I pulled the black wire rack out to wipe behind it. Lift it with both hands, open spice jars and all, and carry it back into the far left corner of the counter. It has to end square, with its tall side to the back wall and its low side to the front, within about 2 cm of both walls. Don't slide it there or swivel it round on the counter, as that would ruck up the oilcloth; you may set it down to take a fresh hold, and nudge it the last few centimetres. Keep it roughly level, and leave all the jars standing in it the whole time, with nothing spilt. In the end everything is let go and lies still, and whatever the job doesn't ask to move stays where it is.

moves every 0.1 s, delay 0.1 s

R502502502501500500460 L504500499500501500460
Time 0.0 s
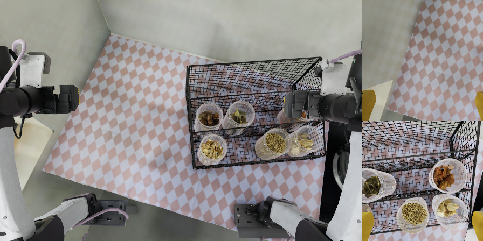C571 R585647316501589545600499500094 L424644320500586551600501499094

R503503504501500500460 L508500498500503500460
R507507509504499500473 L520500496500506500472
R511510514506498500490 L531499493500509501490
R516515518507497501495 L544498488500513501495
R518516521509495501500 L552496484501514501500
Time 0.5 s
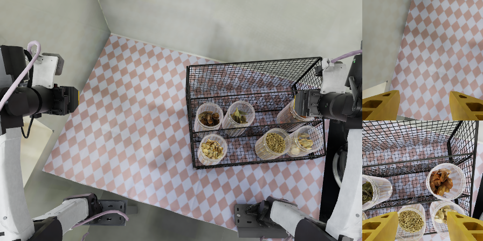C571 R589652321501588548600499499046 L434646319506587549599501486046

R520518524511494501500 L563497481501517501500
R519520525511493501500 L570499479501519501500
R519520526510492501500 L575503478500520501500
R519520527510492501500 L575506479500519500500
R520521528510492502500 L576509482500519500500
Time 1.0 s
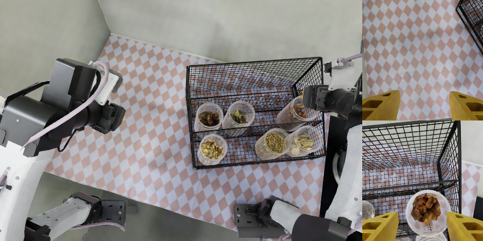C571 R599659331501580560600499501045 L463646310521587544589502454046

R519521528510492502500 L578514485499519501500
R518517528510492502500 L579518485498520502500
R517515527509493502500 L580519485499520501500
R515511523508493502500 L581519486500521500500
R512508519507494502500 L582517485501522499500
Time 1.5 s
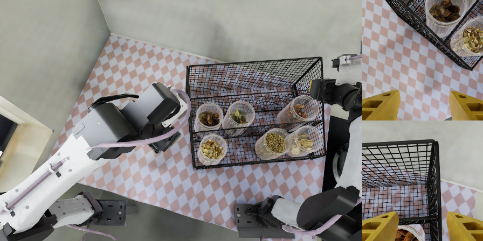C571 R611668344497570571600499505045 L501657301532590530565502424046

R507504514506495501500 L584518485501524498500
R504501511505495501500 L586521483501526498500
R501500506503496501500 L586525482500527498500
R501499504503497500500 L586528480499528498500
R501497504503497500500 L579527481499527497500
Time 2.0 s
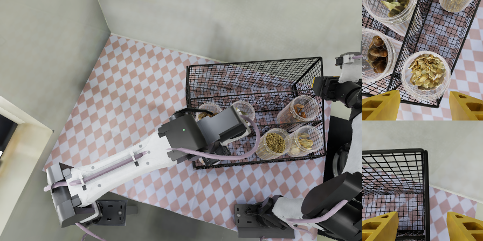C571 R613670347493567574600501508045 L535672294537591518538503407046

R500498503502498500500 L572525481499525497500
R500499502 L559519484499521496500
R500499502 L551514486499518496500
R500499502 L538506490499514495500
L528501491499511496500
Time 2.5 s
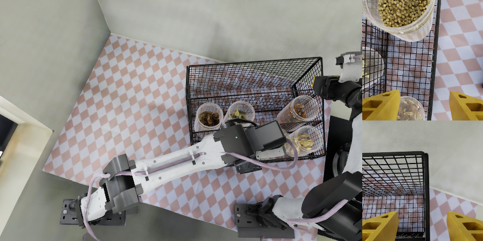C571 R613669348493566575600501509045 L556684289538592507516501401046

L517497493499508496500
L512494494500505496500
L509493495499504497500
L508493495499503497500
L508493495499503497500
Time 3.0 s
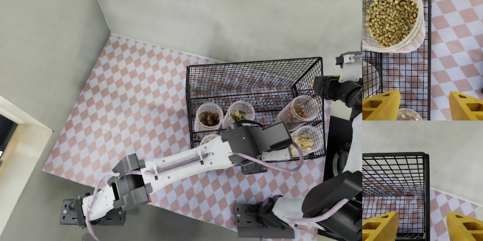C571 R613669348492566575600501510045 L560685288540592505510501401046

L507495495499503497500
L506496496499502497500
L504498497
L504498499
L502499500
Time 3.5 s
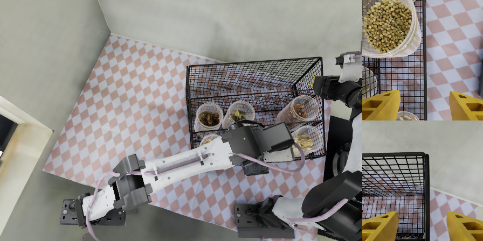C571 R613669348492566575600501510045 L561684287542591503508500400046

L502499500
hold
hold
hold
R501505508 L501511502
R502511515 L502523503
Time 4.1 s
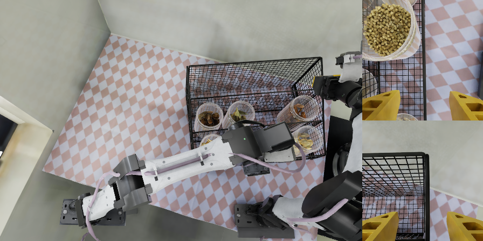C571 R613669348492566575600501510045 L562683287544590503508500400046

R500519521 L498540501
R499522522 L493550500499500505500
R495522520 L491549499499500504500
R494522517 L491546499499500504500
R495518510 L489536498499500504500
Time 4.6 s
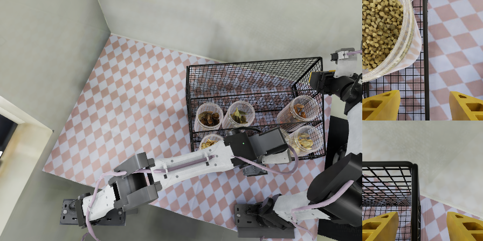C571 R615676356492564576599499511045 L565698288545589504508501400046

R495517504497502501500 L491526499499500504500
R495513500497502501500 L491518499499500503500
R494511499497501501500 L493513499499499503500
R494511498497501502500 L491512499499499504500
R494511498497501502500 L492510499499499503500
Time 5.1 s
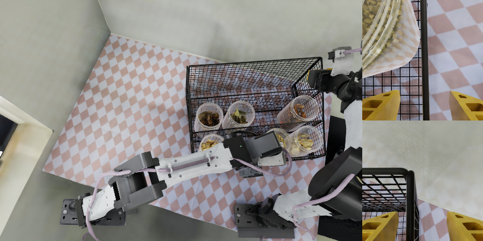C571 R615678359493564577599498510045 L564704288545589504508501400046

R494510498497501502500 L492509499499499503500
R494510498497501502500 L492510499499499503500
R496508499497501501500 L494506500
R498505499 L496503500
R499503499 L498500501
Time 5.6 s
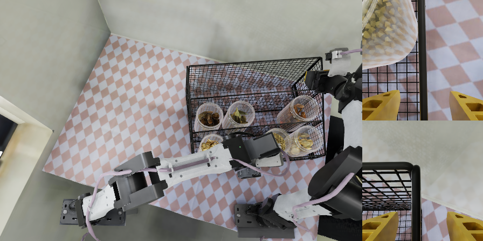C571 R614681359493565576600500510045 L562706287543590503508500400046

R499502499
L499498501
L499498501
L500498501
L501497501
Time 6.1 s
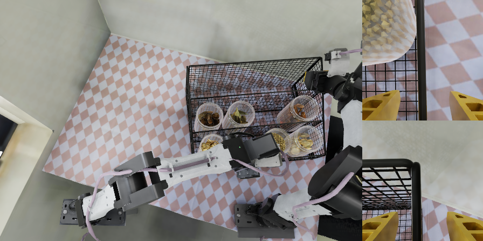C571 R614681358493566575600500509045 L562707287542591503508500400046

L501497501
L501497501
L501497501
L501497501
R500499500501500500460 L501497501501500500460
R500499500501500500460 L501497501501500500460
R500499500500500500479 L501497501501500500478
R502499500500500499495 L501497500
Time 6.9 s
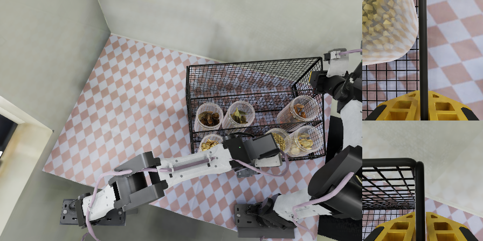C571 R613681358492566575600501510005 L562707288542591504509500400004

R502499500 L501497500
R502499500 L501497500
R501486499503500501496 L501489500502501501497
R500472498506499502496 L500480501505500502497
R500459498507499502496 L503468502506499501497
R499445499508498502496 L506456502506499499497
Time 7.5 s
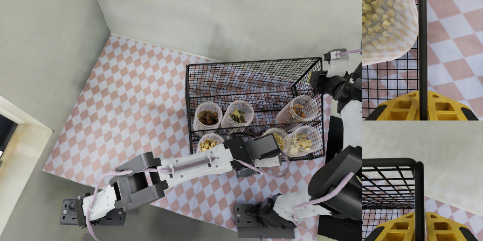C571 R613681358491567574600502509005 L560706287537593505508503400004

R495436501509498502496 L504449503505498497497
R492426504512497502496 L502447508506498495497
R487421507515498501496 L495451513509498494497
R481417510518498501496 L489453516511499494497
R483421510519498503496 L489457516512499495497
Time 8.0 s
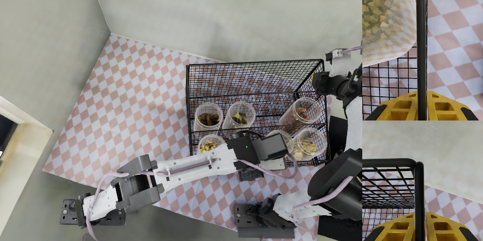C571 R613679355493573568600502508005 L560699283535594499507496400004

R484423509519498503496 L490458515512499495497
R487424509520498504496 L492459516513499495497
R488425509520498504496 L493460516513499495497
R488426509520498504496 L493460516513499495497
R488426509520498504496 L493460516513499495497
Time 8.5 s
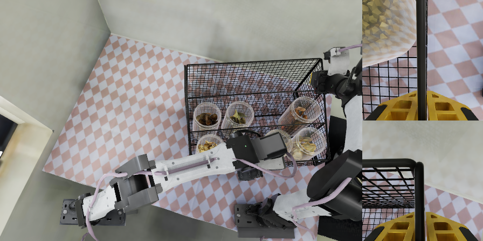C571 R612678355494573568600501508005 L559698283535594499507496400004

R488430509519498504496 L493462515512499495497
R489441508517497505496 L495467512509499495497
R491460507512497505496 L497474507505498496497
R492479506507496505496 L501482500501499496497
R495493505504496504496 L504488495497499495497
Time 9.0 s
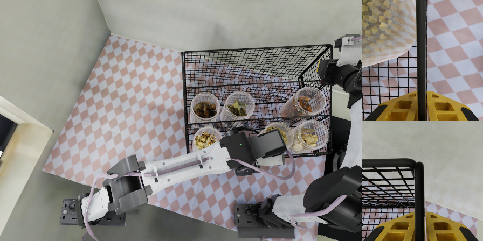C571 R609660357494563577600500508005 L556691289535593512507510401004

R497499503502497503496 L506492493496499495497
R498500503502497503496 L505492493496500496497
R498500503502497503496 L505492494496499496497
R498500503502498503496 L505492494496499496497
R498500503502498503496 L505492494496499496497
R498501502501498503496 L505493494496499496497
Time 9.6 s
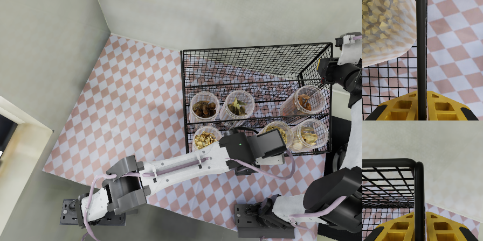C571 R609660357492562578600501509005 L556690289536593512507510401004

R499502502 L505494494497500496497
R499503502 L505495495497500497497
R499503502 L504496496497500497497
R499504502 L504498497497500498497
R500504501 L504498497
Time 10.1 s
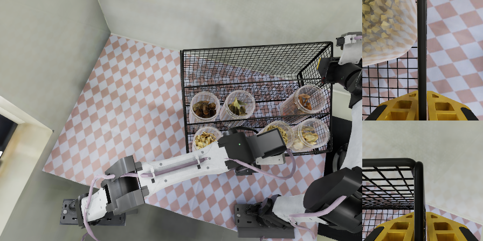C571 R608660357490561579599502510005 L556689288537592511508509401004

R500503501 L504499497
L503499498
L503499499
L502499499
L502499499
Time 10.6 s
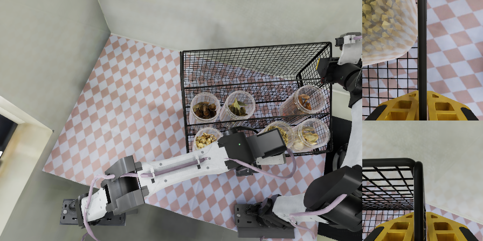C571 R608660357490561578599503511005 L556689288538592510509507401004

L502499499
L502499499
L502499500
L502499500
L502499500
L502499500
L502499500
L502500500
L502500500
L502500500
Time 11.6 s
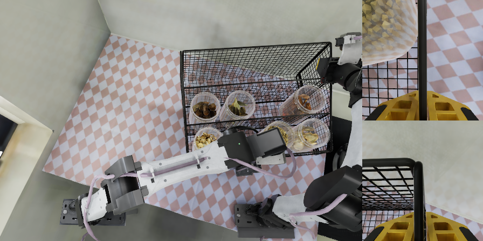C571 R608660357490561578599503510005 L556689288538592509509507401004

R498500501 L499500502
R496500501 L496500503
R489500503500501499495 L487500505501502499497
R482500504500502500495 L479501508501503500497
R474501506500504500495 L464501512501504500497
R464502506500505501495 L451499513501505501497
R456503505500506502495 L440499515501506502497
R455504502499508501495 L434499516500508502497
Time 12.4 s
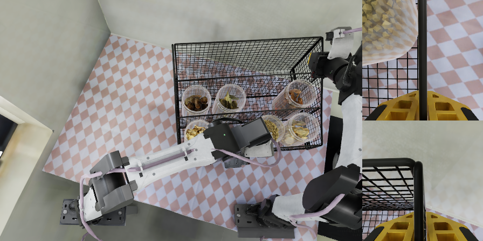C571 R598660363491561579600504508005 L545689295539592509506507400004

R454502500499510499495 L430500519501510501497
R454500500500512498495 L428502522502512501497
R454499500501513497495 L427504525502512501497
R455499500501513497495 L428504526502513501497
R454502501500513496495 L429505526502513500497
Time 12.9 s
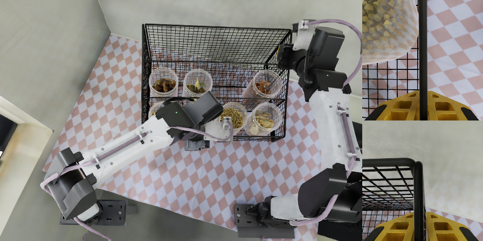C571 R577661369496561579600507499005 L517687306538592505497506400004

R453503504499512495495 L430507527502512500497
R452503508499511495495 L431508530501511500497
R451504511499511494495 L432509532501511500497
R452504511499511494495 L433509533502512500497
R453502511500512493495 L434509535502512500497
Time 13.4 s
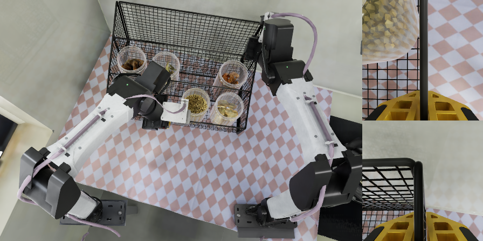C571 R558661375503561579599509489005 L491686318538592501488506401004

R457501512501512493495 L438510538502512500497
R461499513502512492495 L443513542502512500497
R470500512502513489495 L453520542501512499497
R476505509501512489495 L461524537500512499497
R482511504501511489495 L469528529498511499497
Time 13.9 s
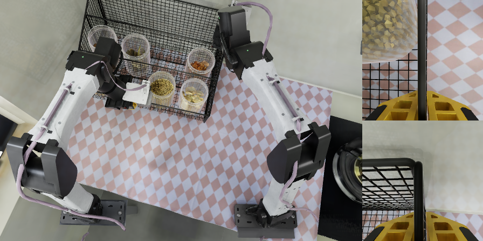C571 R537663385507561579598512482005 L465686334538593500479508403004

R486513502501510489495 L474530525498510499497
R491514498500509489495 L483531518498509499497
R495515496500508488495 L489532512498507499497
R500517492501507488495 L495535507498506498497
R502520491501506488495 L498539505499506498497
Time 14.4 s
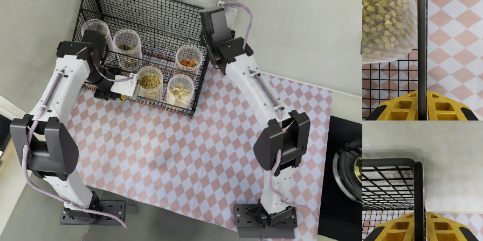C571 R532669389511562578597512477005 L457691341537593498475508404004

R501527491498506488495 L498542501495506498497
R501535491495506487496 L498545497491506498497
R500537492493505487496 L499546496490506497497
R500537493492505487496 L500545495489505497497
R500529492494504487496 L501540494490505497497
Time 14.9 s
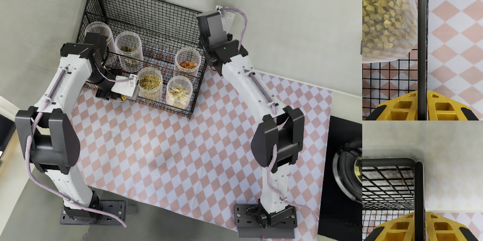C571 R532678390514565574596509474005 L456699343538592494473505404004

R501520492496504487496 L502534494492505497497
R501511491498503488496 L503527495494504497497
R502508491499503488496 L503525494494504497497
R502508491499503488496 L503524494495504497497
R502508491499503488496 L503524494495504497497
R502508491499503488496 L503524494494504497497
R502508491499503488496 L503524494494504497497
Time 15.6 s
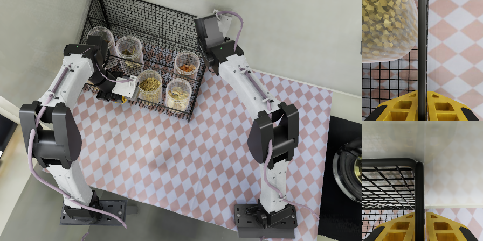C571 R531681390515567573596507474005 L456702343539592492473503404004

R502508492499503489496 L503522494495503498497
R503507492499503490496 L502517493495502498497
R504507493498502491496 L502515493495501499497
R504507493498502491496 L502515493495501499497
R505507494498502492496 L503514493495501499497
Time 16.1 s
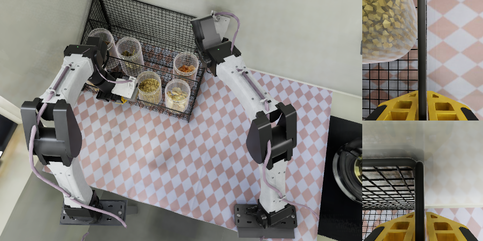C571 R531681389518566573596505472005 L455704343540591490471503404004

R505507495498501493496 L504513493495501499497
R505506496498501493496 L505512493496500499497
R506507497498500493496 L505511493496500499497
R506506497498500494496 L505511493496500499497
R506506497498500494496 L505511493496500499497
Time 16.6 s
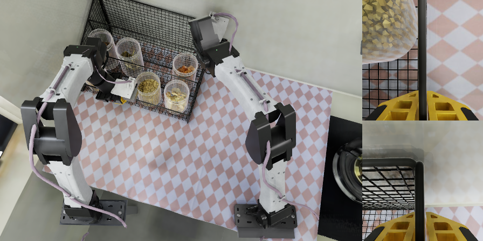C571 R530681389519566573596504472005 L455705343540591490470502405004

R505506498498500494496 L505511493496500499497
R506506498499500495496 L506510493496500499497
R506506498499500495496 L506510493496500499497
R506506499498500495496 L506509493496500499497
R506506499498500495496 L506509493496500499497
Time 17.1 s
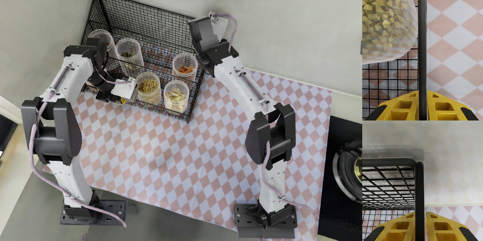C571 R530681388520566573596503472005 L455705343540591490470502405004

R505506499499500496496 L506509494496500499497
R505506499499500496496 L506509494496500499497
R505506499498500496496 L506508494496500499497
R505506499498500496496 L506507493496500499497
R505505499498500497496 L506506493496500499497
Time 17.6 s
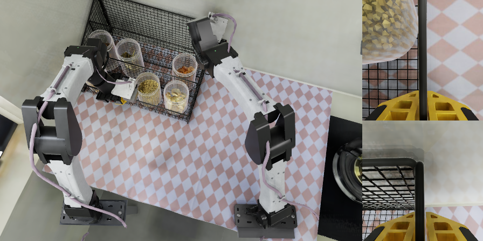C571 R530681388521565573596502471005 L455706343540591489470502405004

R505506499498500497496 L506506493496500499497
R505505499498500497496 L506506493496500499497
R505505499498500497496 L506506493496500499497
R505505500498500497496 L506506494496500499497
R504504500 L506506494496500499497
R504504500 L506506494497500499497
R504504500 L506505494497500499497
R504504500 L506505493496500499497
R504504500 L506506493496500499497
R504504500 L506505494497500499497
R504504501 L506505494497500499497
R503504501 L506505493497500499497
R503504500 L506505493497500499497
R503504500 L506505493497500499497
R502502500500500499536 L503503497498500500537
R500500500500500500536 L500500500500500500537
R495489499500501506521 L497491495498500502522
R500500500500500500500 L500500500500500500500
R500500500500500500500 L500500500
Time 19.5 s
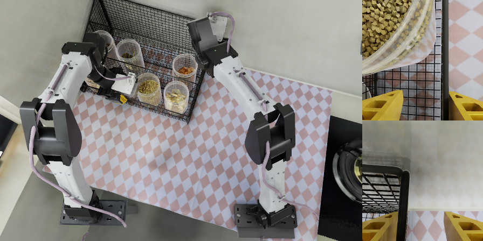C571 R535680387530562572595485473040 L457701347546589495470510405040

L499503499
R499503500500502506500 L499503499
R499504500501503508500 L499503499
R499505500501504509500 L499503499
R499505499500504510500 L499504499
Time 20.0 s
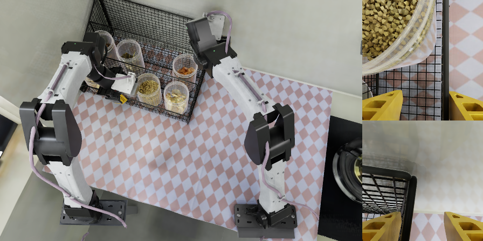C571 R535679388533560573595477477040 L458701347546589495470510405041

R499505499501505511500 L499504499
R499505499501505511500 L499503499
R493500498501506516500 L497497494497500502500
R487495498501507522500 L495491490494500504500
R482482496502508527500 L493481488493501505500
R477469497504509533500 L490478486492501507500
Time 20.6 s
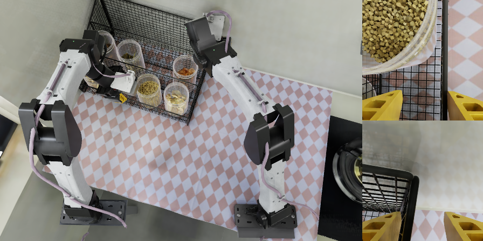C571 R535679385534563569594475476040 L459692349549587499470515406041

R475455492507509534500 L483489468486499510500
R473442488511508535500 L478501461483498513500
R478436479514508534500 L477507450482494513500
R484428470515508533500 L476508444484491512500
R495428462515508532500 L476514435482486512500
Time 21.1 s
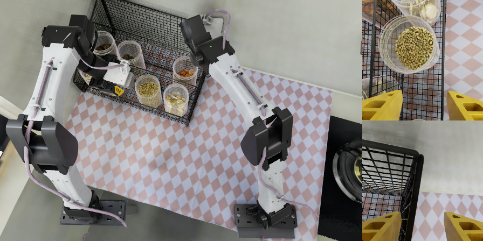C571 R532674376533570563594476477040 L459674340551586501472519406041

R504433461516508531500 L476522432480483511500
R507447469514509530500 L479532440478483511500
R504457478513509529500 L481537449478484511500
R497465491512508528500 L481542463478487511500
R492469498512508528500 L481544473478490511500
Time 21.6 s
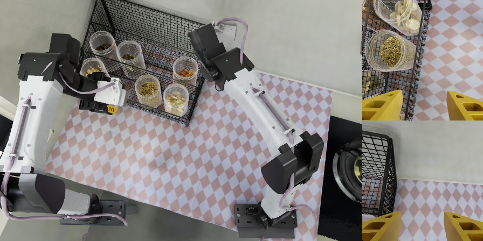C571 R538664362531569565595480476040 L458667324552585509485519403041

R490468502512508528500 L481546479478493512500
R490467502512508528500 L481546480478494512500
R490466502513508528500 L481546480479495512500
R490466502513508528500 L481546480479495512500
R491470500511507526500 L481542483481496512500
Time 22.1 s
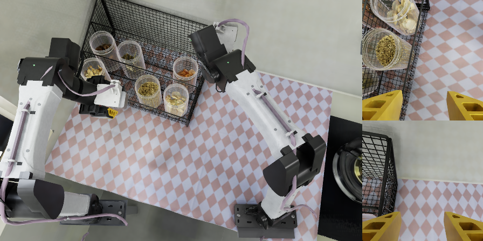C571 R537662363528567568596485475040 L458669322552585506489514402041

R491480499507506522500 L483534487485498511500
R492491501504506518500 L485524491491499510500
R493498503502506514500 L488514495496500508500
R496499503502505510500 L492507497498500506500
R498500503502505507500 L495504498499500504500
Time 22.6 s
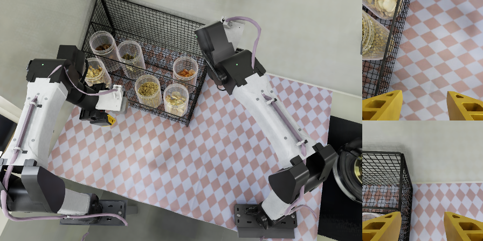C571 R534656362520567571596502472040 L454677319545589497491501400041

R499502502501504504500 L497503499
R500502501500503502500
R500502501
R500502501
R501504501
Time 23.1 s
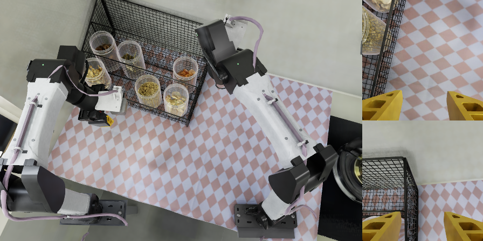C571 R534655362519567572595507469040 L453678319542591496491500400041

R501505501
R501506500
R501505500
R501503500
R501502500
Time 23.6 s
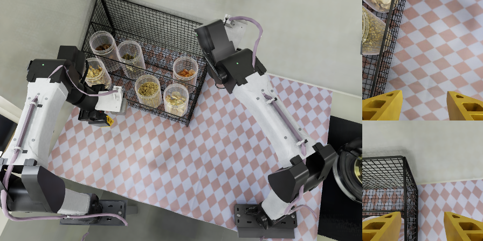C571 R534656363519567571595507468040 L453678319542591496491500400041

hold
hold
hold
R498502494500499499490
R496503488500497499490
R491509472500494499485
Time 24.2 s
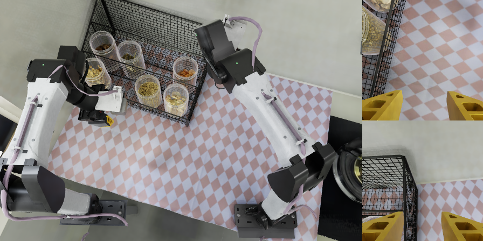C571 R534657362520568571595506468031 L453678319542591496491500400041

R488510459501491500490
R479509442503487501485
R476512434503485502489
R473524429502485501485
R472533430501486501490
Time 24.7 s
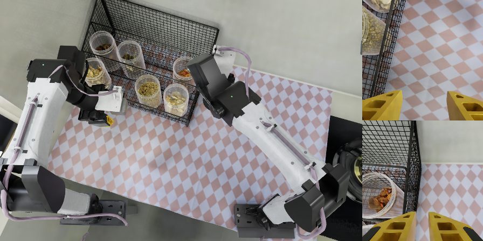C571 R526667342508568573599505485000 L453678319543590496491500400041

R471543434501486501500
R472546440501488502500
R474550448501490502500
R474552455501491502500
R477552466501494501500
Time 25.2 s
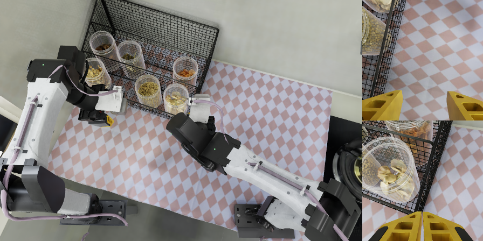C571 R511687319492567574600506506000 L453678319543590496491500400041

R479554475
R487551489
R492544498
R499529510
R504520517
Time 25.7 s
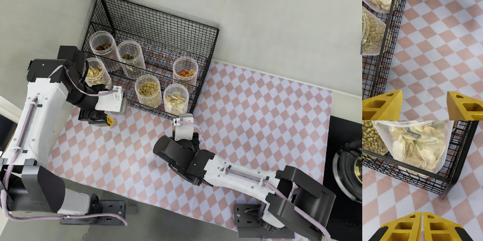C571 R502704316489566574599507509000 L453678319543590496491500400041

R508513519
R509510518
R505507515498496499500
R502505514498496499500
R501504514499497499500
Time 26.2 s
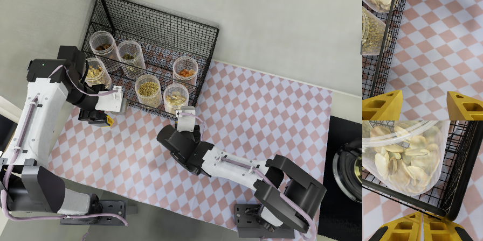C571 R504707323490567574600507507000 L453678319543590496491500400041

R503502517
R504498517
R504495515
R501494502503501501500
R499493490503502501500
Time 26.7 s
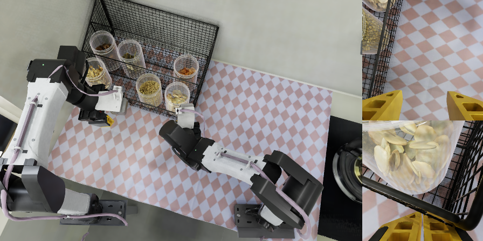C571 R504709325489569571599505511000 L453678319543590496491500400041

R498491474503502501500
R499489461503502501500
R501477452503502503500
R507468452503503505500
R510461461503504507500
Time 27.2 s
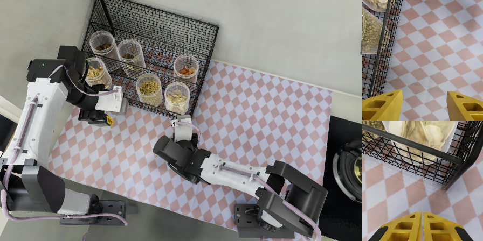C571 R504706311491570571599500512000 L453678319543590496491500400041

R511461468503504507500
R510469478503504507500
R504474485503504507500
R500480493503503507500
R497484497503502507500
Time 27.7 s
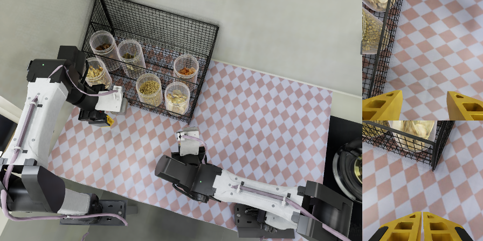C571 R508697302493569572600500510000 L453678319543590496491500400041

R496486498503501506500
R496487498503501506500
R496487498502501506500
R496488498502500506500
R497490498502500504500
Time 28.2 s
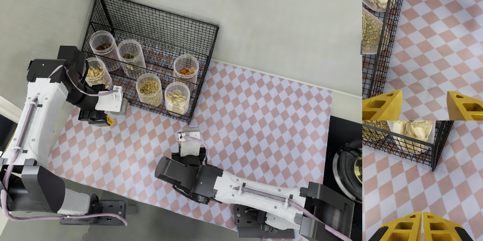C571 R508695302491568573600504508000 L453678319543590496491500400041

R498494499
R498498500
hold
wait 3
R500500500500500500540
R500500500500500500540
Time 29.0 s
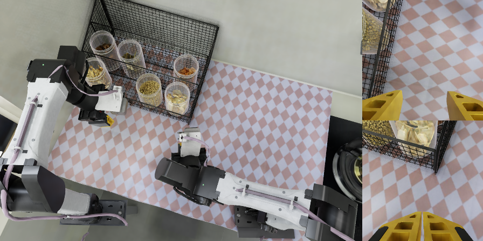C571 R507693301490567574600505508018 L453678319543590496491500400041

R500500500500500500522
hold
hold
hold
hold
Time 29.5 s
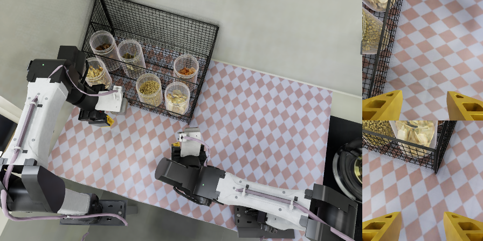C571 R507693301490567574600505508039 L453678319543590496491500400041

hold
hold
hold
hold
hold
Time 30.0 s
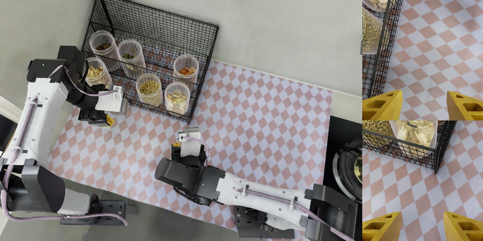C571 R507693301490567574600505508039 L453678319543590496491500400041

hold
hold
hold
hold
hold
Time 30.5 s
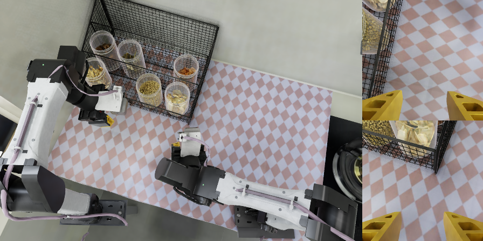C571 R507693301490567574600505508039 L453678319543590496491500400041

done
